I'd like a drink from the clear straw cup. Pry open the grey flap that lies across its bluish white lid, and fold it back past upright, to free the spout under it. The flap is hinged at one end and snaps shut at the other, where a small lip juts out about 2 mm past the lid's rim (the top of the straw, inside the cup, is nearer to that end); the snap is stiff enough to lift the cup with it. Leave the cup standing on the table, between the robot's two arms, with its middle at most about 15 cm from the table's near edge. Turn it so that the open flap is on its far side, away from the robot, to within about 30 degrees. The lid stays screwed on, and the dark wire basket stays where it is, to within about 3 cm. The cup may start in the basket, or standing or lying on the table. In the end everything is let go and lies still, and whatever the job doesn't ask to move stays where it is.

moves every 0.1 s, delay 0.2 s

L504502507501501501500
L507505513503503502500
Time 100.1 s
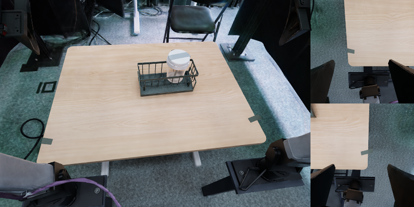C556 R597565346492588547599502514087 L421561324496590544599499511087

L514509524505505503500
L519511529506505504500
L520509528507505504500
L521509527507504504500
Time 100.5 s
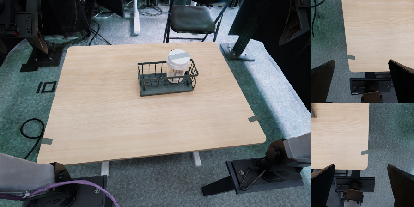C556 R597565346492588547599502514087 L423563328496588547600501506087

L523509526507503504500
L526510527508503504500
L518507518506501502500
L519507515506501502500
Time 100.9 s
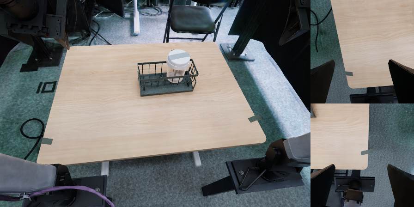C556 R597565346492588547599502514087 L432568341497583556600506496087

L523506518507502502500
L532508521508504502500
L522505514506502501500
L523507512506501500500
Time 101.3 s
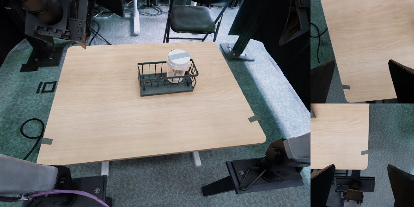C556 R597565346492588547599502514087 L439571347498579561599509492087

L528507514508502500500
L536509515508503500500
L525506508506502500500
L525506507506501499500
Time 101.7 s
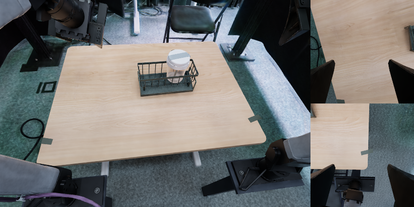C556 R597565346492588547599502514087 L451575354501573568598512486087

L530507507507502499500
L538507507509503498500
L527505504506502499500
L526505501506501498500
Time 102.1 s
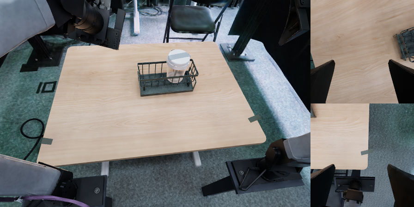C556 R597565346492588547599502514087 L462578357506567574597513481087

L531504502508501497500
L539507500508503497500
L528505498505501497500
L526504497505501497500
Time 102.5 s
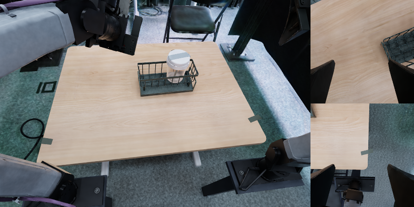C556 R597565346492588547599502514087 L473581359511561579596513476087

L530505496507501496500
L539507493508503495500
L528507493505502496500
L525505491505501496500
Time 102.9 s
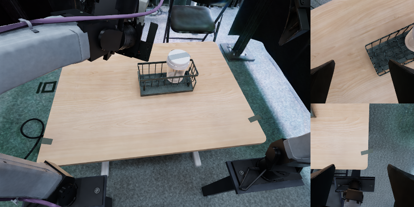C556 R597565346492588547599502514087 L484583358517554583595512472087

L529505490506501495500
L536506485506503494500
L526505488504502495500
L524506488504501494500
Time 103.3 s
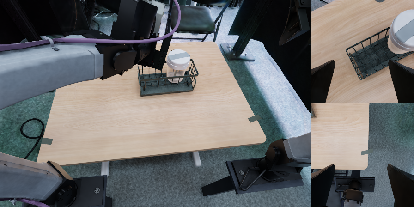C556 R597565346492588547599502514087 L495586354524547585594510468087

L527507487505502493500
L532509484505503493500
L522509488503501496500
L516512495501500497500
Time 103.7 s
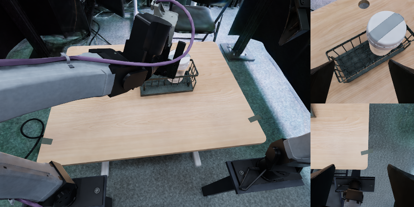C556 R597565346492588547599502514087 L506588350532539586593506463087

L513512502502499497500
L514513503501500497500
L512514501500500498500
L510511500
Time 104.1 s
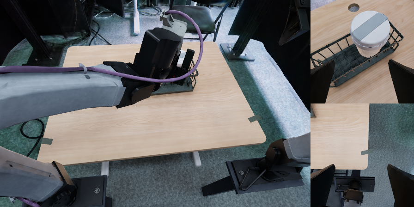C556 R597565346492588547599502514087 L512591348535535587592504461087

L508508502
L505507503500500498500
L504507505
L504507505
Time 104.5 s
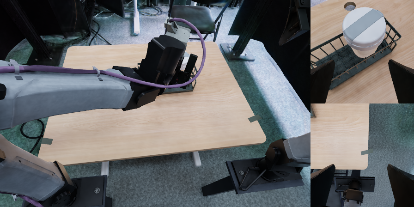C556 R597565346492588547599502514087 L515594349536535587592504460087

L504509505
L504506503
L503503502
L502501502
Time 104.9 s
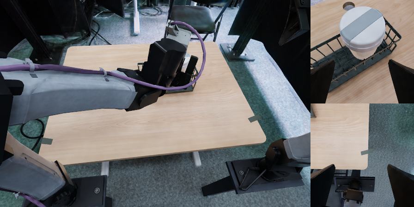C556 R597565346492588547599502514087 L516597350536534587592504461087

L502500502
L502500502
L502500501
hold
hold
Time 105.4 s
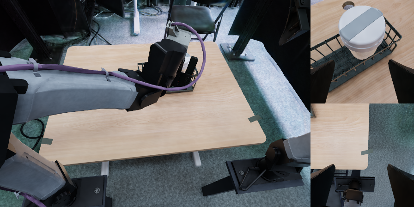C556 R597565346492588547599502514087 L516597350536534587592504461087

hold
L502501505500499499500
L503502509500498499500
L504502511500497500500
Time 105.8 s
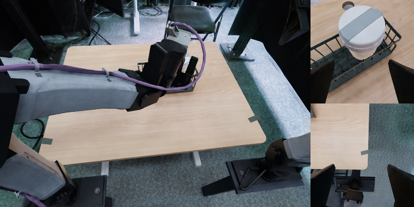C556 R597565346492588547599502514087 L517598350536534587592503461087

L503495510502497499500
L505487511503497497500
L505484513504497497500
L505486515503496498500
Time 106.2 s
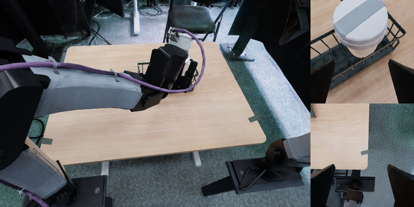C556 R597565346492588547599502514087 L517603351535537586592504461087

L504488515503496498500
L502487513503496498500
L501487510503496498500
L501484509503497498500
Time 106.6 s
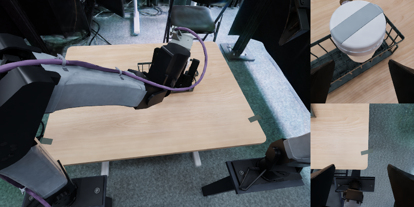C556 R597565346492588547599502514087 L519603353535537586592503462087

L500484509503497498500
L500484508503497498500
L500486508503497498500
L500489506502498499500
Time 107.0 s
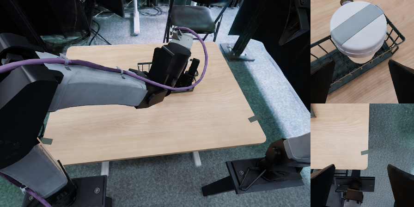C556 R597565346492588547599502514087 L519602354534536587593503462087

L499494503
L499497502
hold
hold
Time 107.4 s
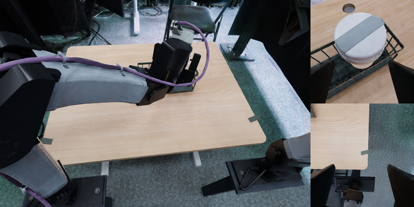C556 R597565346492588547599502514087 L520600355533534588593502464087

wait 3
L502501506
L503502512
L504503516
L506504515
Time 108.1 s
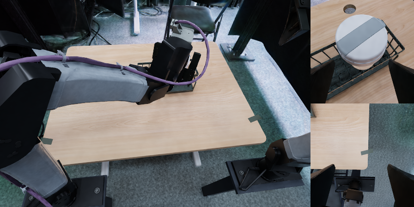C556 R597565346492588547599502514087 L520599357532534588594502465087

L508503513
L508503510
L507503509
L505504505
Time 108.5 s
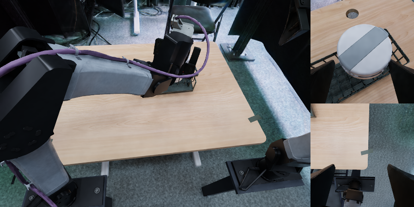C556 R597565346492588547599502514087 L521599362530533589594502467087

L504504505
L504504506
L504504507
L503504507
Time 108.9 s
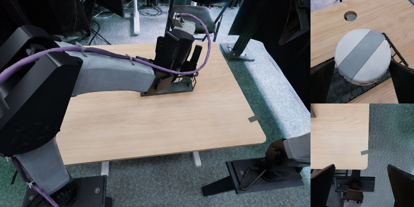C556 R597565346492588547599502514087 L522599364532533589594501466087

L502504505
L501504503
L501504501
L501505500
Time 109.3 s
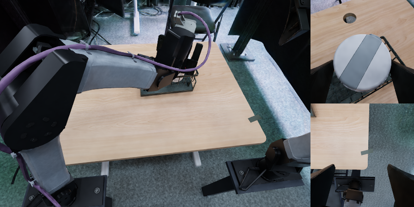C556 R597565346492588547599502514087 L523599366532533589594501466087

L501504500
L501504500
L501503500
L501502499
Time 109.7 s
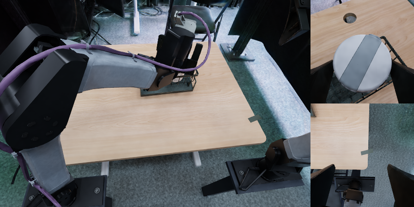C556 R597565346492588547599502514087 L523599367532534589594502465087

hold
hold
hold
L500500499500500500482
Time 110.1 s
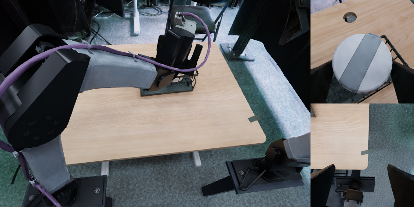C556 R597565346492588547599502514087 L523600367532534588594503465087

L500500499500500500482
L500500499500500500486
L500500500500500499486
L500500500500500499486
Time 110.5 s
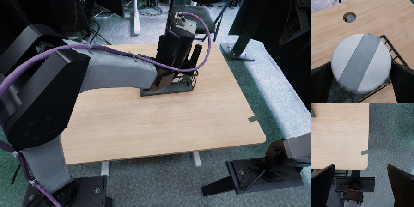C556 R597565346492588547599502514087 L523600367532534588594503465083

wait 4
L500493500
L500485500
R494502501502501500500 L500470500
R488503503504502500500 L500455500
R486503502504503500500 L500449500503500497490
R478501500508506501500 L502440501506500495490
R470502501513508501500 L502435502507500494490
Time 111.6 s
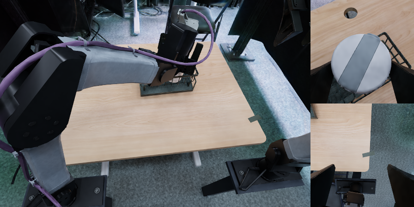C556 R594567347490588547599503515087 L522599366530540586593505464083

R468502499513509501500 L501438501506500494490
R469503497512512503500 L501443500506500494490
R469505498513514505500 L500447499506500495490
R469506498513514506500 L500451499505500495490
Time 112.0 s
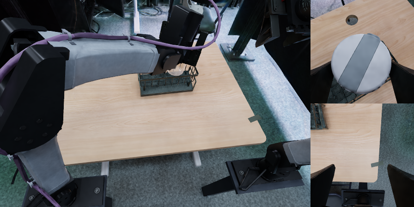C556 R582569350490582557599502514087 L523589367531540587593505465083

R469505494514514509500 L499452496505502495490
R469503493515514511500 L499452493506504494490
R477501492512513511500 L498454492506505495490
R477500491512513513500 L497459486505511495490
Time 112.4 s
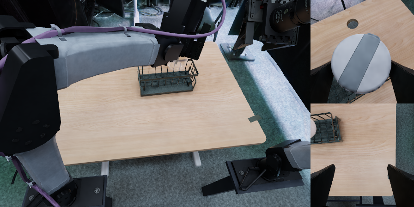C556 R568573350489572568599507509087 L523583367531540586593505464083

R474501490513513516500 L495464479505516496490
R481501490511511513500 L495471480504515496490
R482500488510511516500 L496480473503519498490
R478500488512511519500 L497489469502523499490
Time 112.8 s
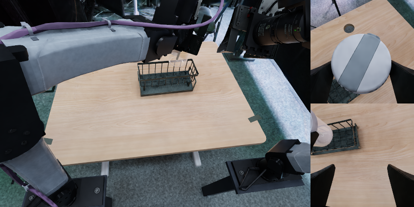C556 R556575347484561577598519505087 L522576364540536584590502456083

R475501482511510522500 L495493463501527500490
R478502479509510524500 L496489461502529499490
R482500479508510526500 L498488459503530498490
R483499479508510527500 L499490457503531498490
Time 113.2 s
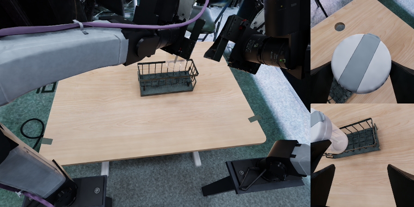C556 R545577342476549584593537505087 L519575358556537574580501440083

R487500479506510527500 L499502456502532498490
R490501480504509527500 L498512456502532498490
R495501482503508526500 L499523457502531499490
R497500483502507525500 L499527458502530499490
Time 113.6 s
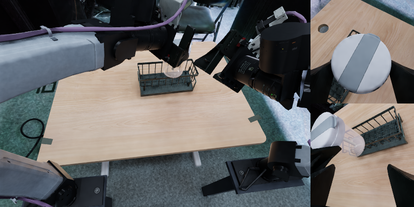C556 R535578333467534588580560506087 L516576349574536557561500421083

R500499487501507520500 L500522464502525498490
R500499487500506520500 L499520465503524498490
R500499486500505521500 L499521464504525497490
R501500487499505519500 L498519467503523497490
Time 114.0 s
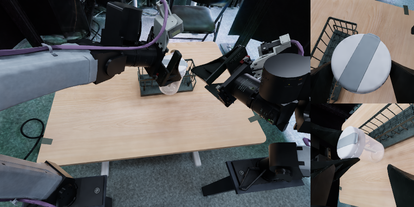C556 R532578327462525589564577506087 L514587341585537537540498408083

R503501488498505519500 L497522466503523497490
R504501487498504520500 L497525466503524497490
R505501489498504519500 L497527468501522498490
R506501489497504518500 L498528471501521499490
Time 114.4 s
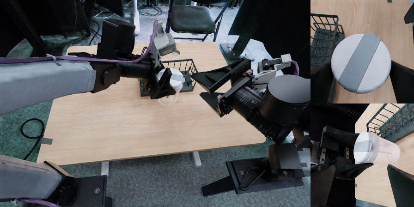C556 R530579321458518589548588505087 L513595335592535520522499402083

R506502490497503517500 L499525474501519498490
R507501491497503516500 L498524475501516498490
R507500494497503514500 L498521477500514498490
R506500494497503513500 L499516481500511498490
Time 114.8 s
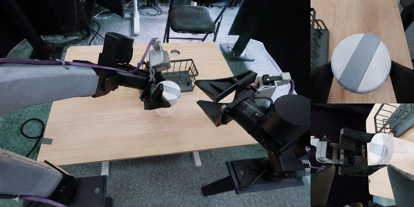C556 R529580316454513588532595503087 L512603329594535505505500400083

R506501494498503512500 L499513486500509498490
R506502495498503511500 L499512487499507498490
R506501496498503510500 L499512488499506498490
R506501497498503510500 L499511488499505498490
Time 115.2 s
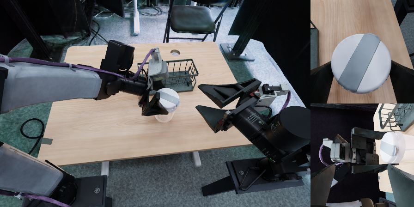C556 R530580313452509588519598500087 L512608327594535497497500400083

R505501496498502510500 L499511489499504499490
R505502495498502509500 L499512489498504499490
R505500497498502507500 L499509490498504499490
R505500501499503504500 L499507489498504499490
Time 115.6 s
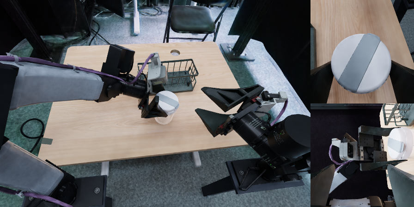C556 R530580310451506587509600499087 L512611326594534496496501400083

R505498502499503503500 L499504490498503498490
R504499502500502502500 L499504490498503498490
R504499502 L499504489497503499490
R504500501 L499504489497503499490
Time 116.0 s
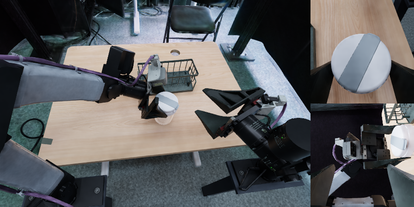C556 R531580310452505587506600497087 L512612326594534496495502400083

R503500501 L499503491498503499490
R502500501 L499504492
L499503495
L498504496
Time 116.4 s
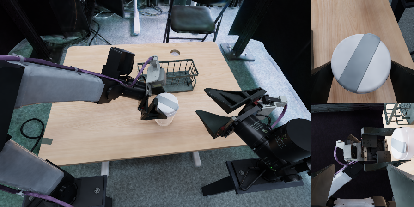C556 R532580310453505588505600497087 L512612325594533493493502400083

L498503498
L499503498
L499503499
L499503499
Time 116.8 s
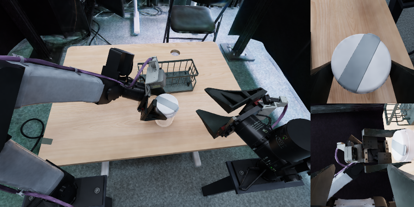C556 R532580310453504588504600497087 L512612324595532492491502400083

L499503499
L499503499
L499503500498499501514
L499503500
L499502500
L502495506
L503494507504500499500
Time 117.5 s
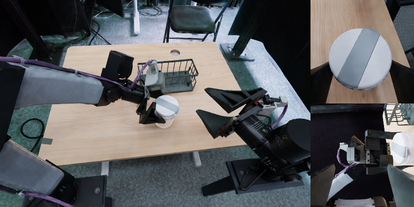C556 R532580310453504588504600497087 L511614322594533491492497400086

L503494507504500499500
L498493507504500499500
L494493506503500499500
L484493506503500499500
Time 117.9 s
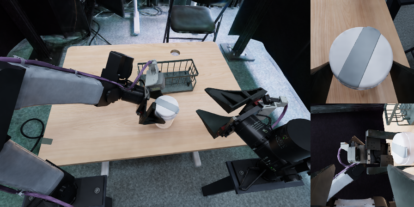C556 R532580310453504588504600497087 L511614322594534492492497400086

L477491507505500498500
L481490505507496495500
L489488502509492494500
L494493492505490495500
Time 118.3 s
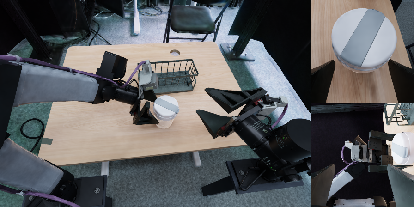C556 R532580310453504588504600497087 L505617324593536495497494400086

L496501490498488497500
L498505492495487499500
L499506492494486499500
L502507491496482498500
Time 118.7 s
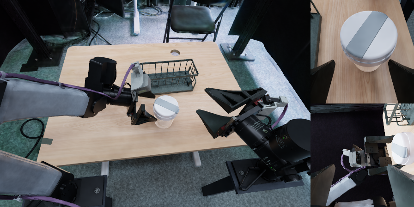C556 R532580310453504588504600497087 L503614324595530506505505400086

L503508491497478497500
L502512492495474498500
L500514495494472498500
L498512500496470497500
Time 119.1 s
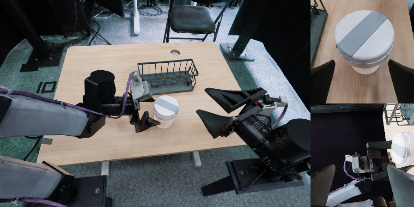C556 R532580310453504588504600497087 L504616321594526523523505403086

L497512502497468497500
L496517504496467498500
L494520505496466499500
L492518507498465499500
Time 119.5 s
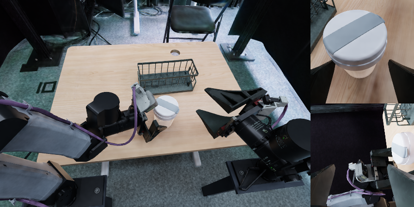C556 R532580310453504588504600497087 L507619317587521545545504411086

L490517508499465499500
L490515511500467499500
L490512515501469499500
L496504521502477498500
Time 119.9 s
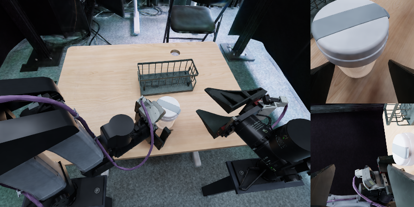C556 R532580310453504588504600497087 L509624315573520565567502425086

L502495524502484497500
L505492521502490497500
L506493516502494498500
L505496513501496499500
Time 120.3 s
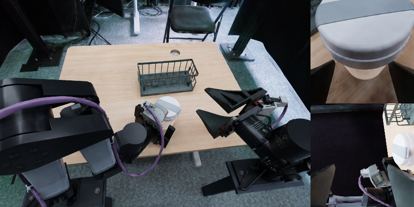C556 R532580310453504588504600497087 L509627318558520579580503440086

L503498512501497499500
L504497512501497499500
L505496512
L506494511
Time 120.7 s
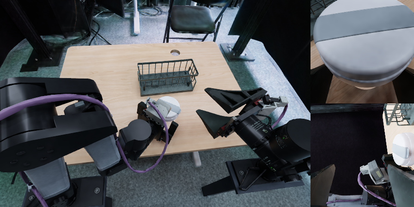C556 R532580310453504588504600497087 L511627321556520580581503442086

L504496508
L502497506
L501497504
L500497503
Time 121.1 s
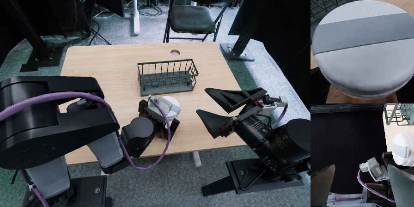C556 R532580310453504588504600497087 L512627323556519581582503443086

L500497503
L501497503
L501497503501499499470
L501497503501499499470
L501497503501499499482
L501497502501500499485
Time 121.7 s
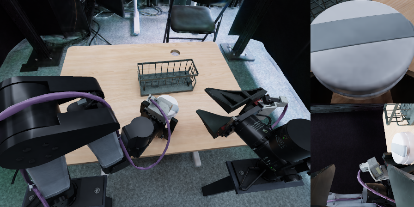C556 R532580310453504588504600497087 L512627323556519581582503443073

L500497502501500500485
L500498501501500500485
L501498501
L501498500
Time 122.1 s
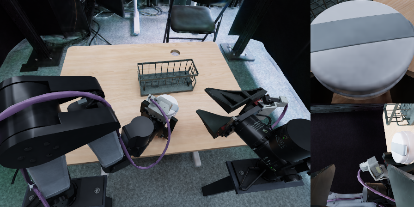C556 R532580310453504588504600497087 L512627323555519581582502443072

L501498500
hold
hold
hold
hold
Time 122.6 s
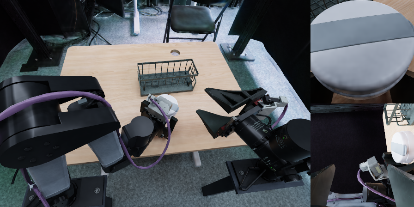C556 R532580310453504588504600497087 L512627324555519581582503443072

hold
L501497500500502499490
L501494500500504499490
L501492499500511499490
L503490497500517499490
L504492494500524500490
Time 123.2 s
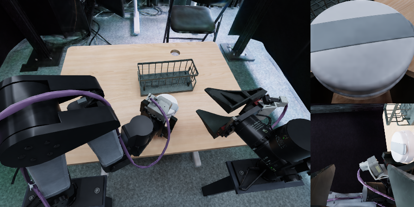C556 R532580310453504588504600497087 L511626324556519581582503443072

L504498488499529501490
L505502483498532502490
L506503479498534502490
L507501477499535501490
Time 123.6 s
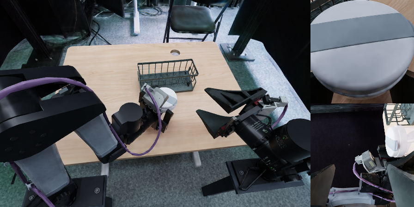C556 R532580310453504588504600497087 L511623328567516573574502432072

L508498478500536500490
R494503499 L510496479500536499490
R488506499 L511493481501536498490
R478519498 L510495480501535498490
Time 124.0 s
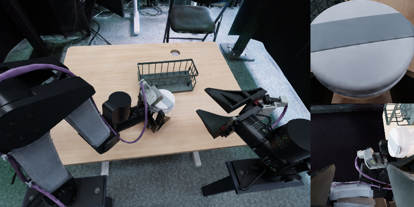C556 R532580310453504588503600497087 L510625328585521548549500413072

R473527497500499497500 L508498480501533498490
R477528497500499495500 L506501481500527499490
R482526497500498495500 L504503482500521499490
R485520498 L502504485500516499490
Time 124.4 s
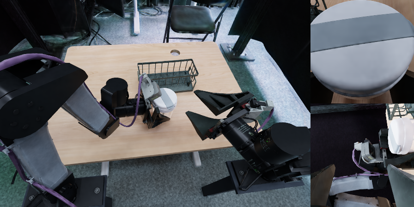C556 R524584310453503588502600497087 L513624327596519523523500403072

R486520498500498497500 L501506488499513499490
R488520498500498497500 L500507490498510500490
R490516498 L500506491498508500490
R493514498500499497500 L500505492499507500490
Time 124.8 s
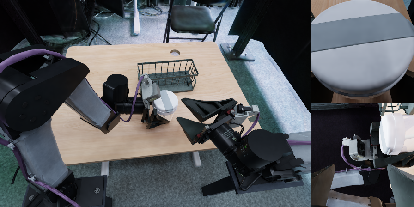C556 R519590309452504587503600497087 L514624326598518510509501400072

R494512499 L500505493498506500490
R495510499 L499506494498504500490
R495511499 L499507494498504500490
R495511499 L499507495498503500490
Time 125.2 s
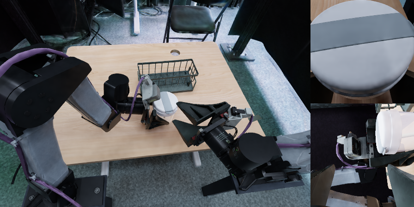C556 R517593309451504587504600497087 L514625325598518505505502400072

R496510500 L499505495498503500490
R498508500 L499503495498503499490
R499505499 L499502496498503499490
R499504499 L499503495498503500490
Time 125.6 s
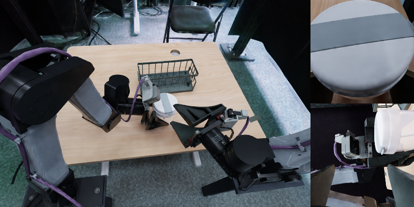C556 R515595308451504587504600497087 L514626325598518505504501400072

R499504500 L499503495498502500490
R499504500 L500502495
R499503500 L499502496
L499502497
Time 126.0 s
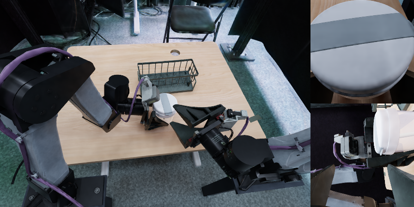C556 R515596308451505587505600497087 L514627324598518503503501400072

L499502498
L499502499
L499502499
L499502499
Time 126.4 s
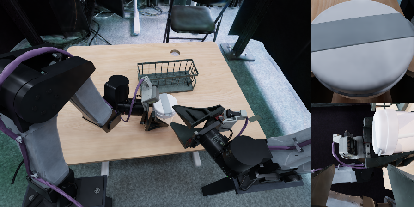C556 R515597308451505587506600497087 L514627324598518502502501400072

L499502499
L499502499
L499502499
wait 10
R498501508 L498506498497500502490
R496503516 L497511496495499503490
R495504518 L496515494493499504490
R494502513501497498500 L494520493491498505490
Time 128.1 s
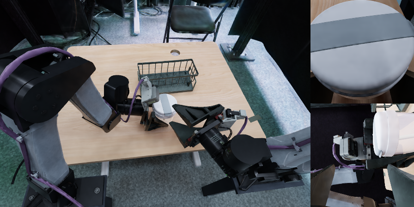C556 R515597310452505587504600497087 L514627324598518502502501400072

R494498507501497498500 L493523491490498506490
R494496504501497498500 L492527489488497507490
R496493503 L493527489488498507490
R497489503 L493527489488498507490
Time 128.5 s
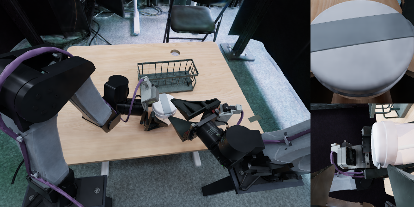C556 R514598314451506587505600496087 L514627324598518502502501400072

R496482503502500503500 L493526488488498507490
R495477502502500505500 L493526488488498507490
R495476503502501506500 L493526488488498507490
R495473503501501508500 L493526488488498507490
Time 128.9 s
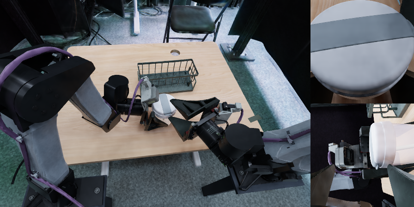C556 R514599315450507586507600496087 L514627324598518502502501400072

R494473503501501508500 L493526488488498506490
R494472504501501509500 L493526488488498506490
R494472504501501509500 L493526488488498506490
R495474503501501509500 L493526488488498507490
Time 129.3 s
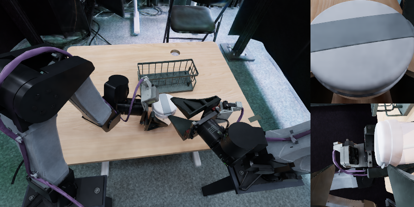C556 R514596314449505586504600496087 L513627324598518502502501400072

R495470504501502511500 L493526488488498507490
R495467505501502512500 L493526488488498506490
R495465506501501511500 L493526488488498506490
R495466507501501509500 L493526488488498506490
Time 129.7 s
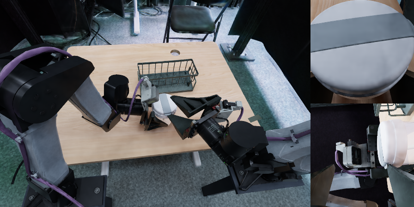C556 R514594315449504586502600496088 L513627324598518502502501400072

R496475505501501506500 L493526489488497507490
R496482506501500500500 L493527489488497507490
R496485508500500496500 L493526489489497506490
R496482509501499495500 L493526488488498506490
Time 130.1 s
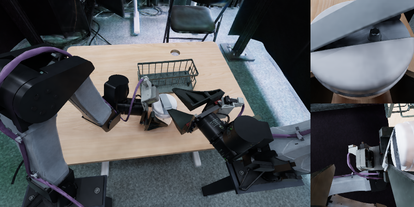C556 R513589317450501587497600497088 L513627324598518502502501400072

R495479507501499497500 L493526488488498506490
R495481504 L493526488488498506490
R495482502 L493526488488498507490
R496483501502499502500 L493526488488498507490
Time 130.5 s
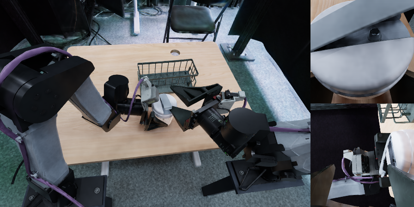C556 R513590319451507587507600495088 L513627324598518502502501400072

R496484501 L493526489488497506490
R496484502 L493526488488497506490
R497484502502500502500 L493526488488497506490
R498487501 L493526488487498506490
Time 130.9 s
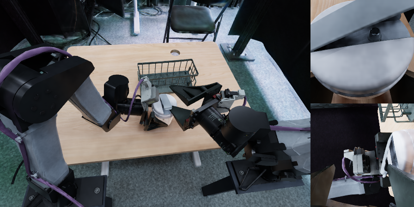C556 R513589319450508586507600496088 L513627324598518502502501400072

R499493500 L493526488487498507490
R499497500 L493526488487497506490
L494526489488497506490
L493526488488497506490
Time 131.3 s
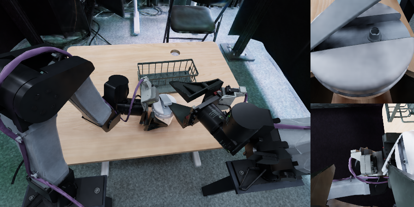C556 R512585319450505587506600497088 L513627324598518502502501400072

L493526488487498507490
L493526488487498507490
R497497505 L494523490489498506490
R493494509 L495520491490498505490
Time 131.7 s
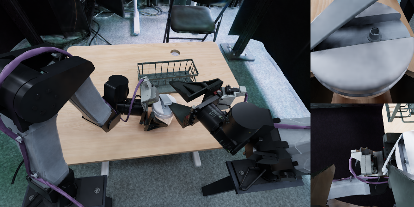C556 R512585320450505587506600497088 L513627324598518502502501400072

R491491518 L496517493492498504490
R490492524 L497513494494499503490
R489498527 L497510496495499502490
R489502523499497498500 L498508497496499502490
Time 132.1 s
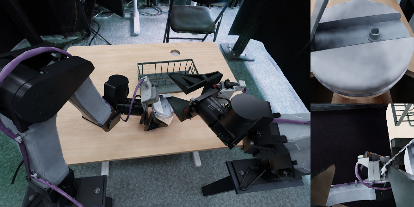C556 R511581324452504588504600497088 L513627324598518502501501400072

R489506517499496498500 L498508498496499502490
R491507513499496498500 L498506498497499502490
R491507511500497499500 L499505499498499501490
R492506510 L499504500
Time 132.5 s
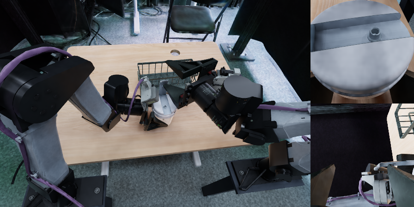C556 R509580333452505588504600497088 L513627324598518502501501400072

R493506508 L499503500
R495505506 L499503500
R495504507 L499503500
R495505508 L499503500
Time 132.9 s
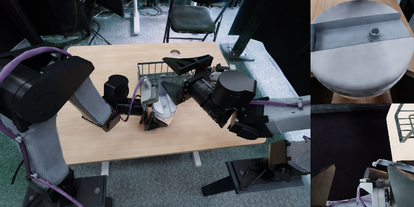C556 R508581336451505587505600497088 L513627324598518502501501400072

R495506509 L499503500
R496506506 L499503500
R497505503 L499503500
R497504501 L499503500
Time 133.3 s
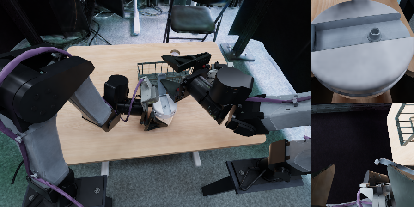C556 R507581339451505587505600497088 L513627324598518502501501400072

R498504501 L499503500
R498504501 L499503500
R498504501 L499503500
R498504501 L499503500
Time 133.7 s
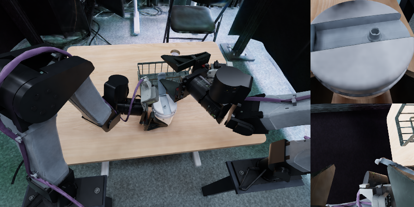C556 R507581339450505587505600497088 L513627324598518502501501400072

R499502501 L499503500
L499503500
L499503500
L499503500
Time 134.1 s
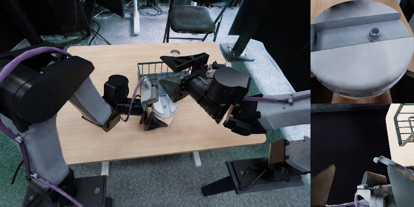C556 R506582339450506586505600497088 L513627324598518502501501400072

L500502500499499501516
L500502500499499501516
L500501501500499500512
L502495503503500499500
L502495503503501499500
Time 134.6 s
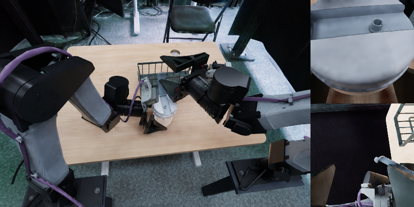C556 R506582339450505586505600497088 L513629323598520502503497400086

L502496502503501499500
R503499494 L495495502503501499500
R507497488 L489494501503501499500
R518493479 L477492500503501499500
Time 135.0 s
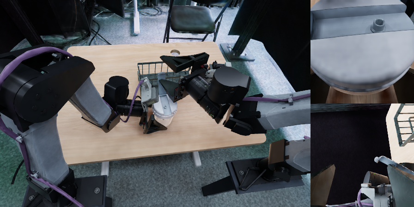C556 R506582339450505586505600497088 L513629323598520503503497400086

R529490472 L469488495503503498500
R529495477 L475485495505504497500
R534498485 L478479494507506497500
R539505488498502497500 L478477492506506497500
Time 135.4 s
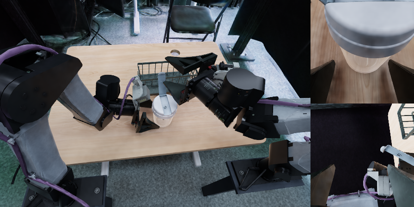C556 R510577333448504585504600498088 L504629325597522506508494400086

R544504489498502498500 L476473495508505496500
R540499492 L482474495509506496500
R533504495 L489478495509506496500
R525509495 L495478499511506496500
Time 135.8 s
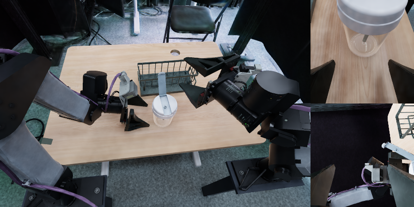C556 R522574330450504586504600497088 L495626324597522506508491401086

R520512495499499498500 L497479502510505496500
R516512495499498498500 L498479504510504497500
R512514495498498497500 L499479506509504497500
R509515495498498496500 L500480506509504496500
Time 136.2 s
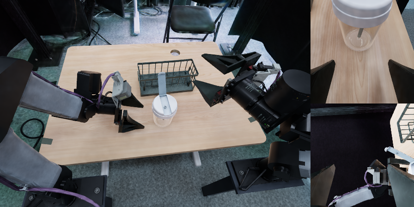C556 R531571329451503587502600498088 L492624321597522504506492401086

R508515495498498497500 L502482507509504496500
R509514496498499497500 L502484505508503496500
R509515497498499497500 L503484505507503497500
R508515497498499497500 L502485505507503497500
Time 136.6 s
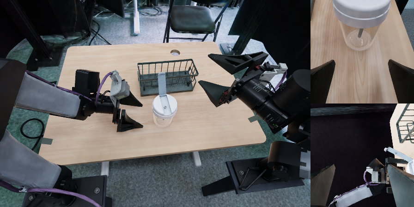C556 R534570329451503587502600498088 L491623322598522503505494400086

R505516497498499497500 L502488504505502497500
R502516497498499497500 L501492502504502498500
R501517498498499497500 L501496500
R501518498498499496500
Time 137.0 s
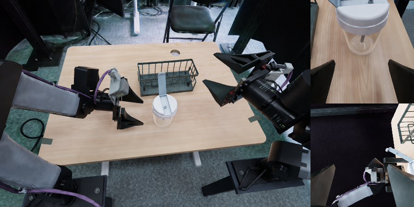C556 R537569328451501587501600499088 L492619323598519503503499400086

R501518498498499496500
R501518498498499496500
R501514499498500497500
R501507499
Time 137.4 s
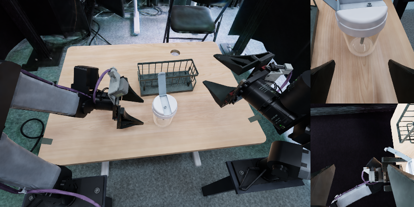C556 R537571328450503587502600498088 L492619323598518502502500400086

R501503500
R500501500
hold
hold
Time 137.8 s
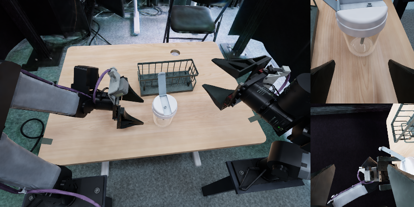C556 R537573328450505587504600497088 L492619323598518502502500400086

hold
hold
hold
hold
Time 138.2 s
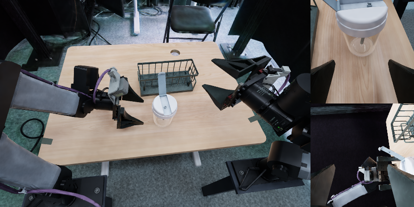C556 R537573328450505587504600497088 L492619323598518502502500400086

hold
hold
hold
hold
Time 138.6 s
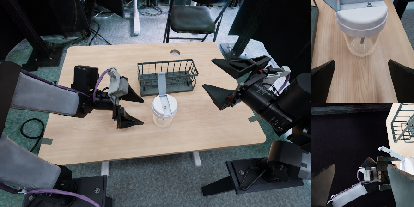C556 R537573328450505587504600497088 L492619323598518502502500400086

hold
hold
hold
hold
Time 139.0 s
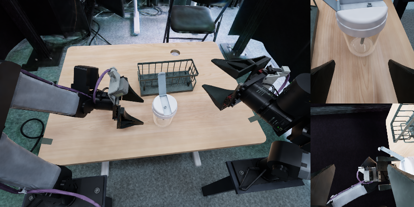C556 R537573328450505587505600497088 L492619323598518502502500400086

done
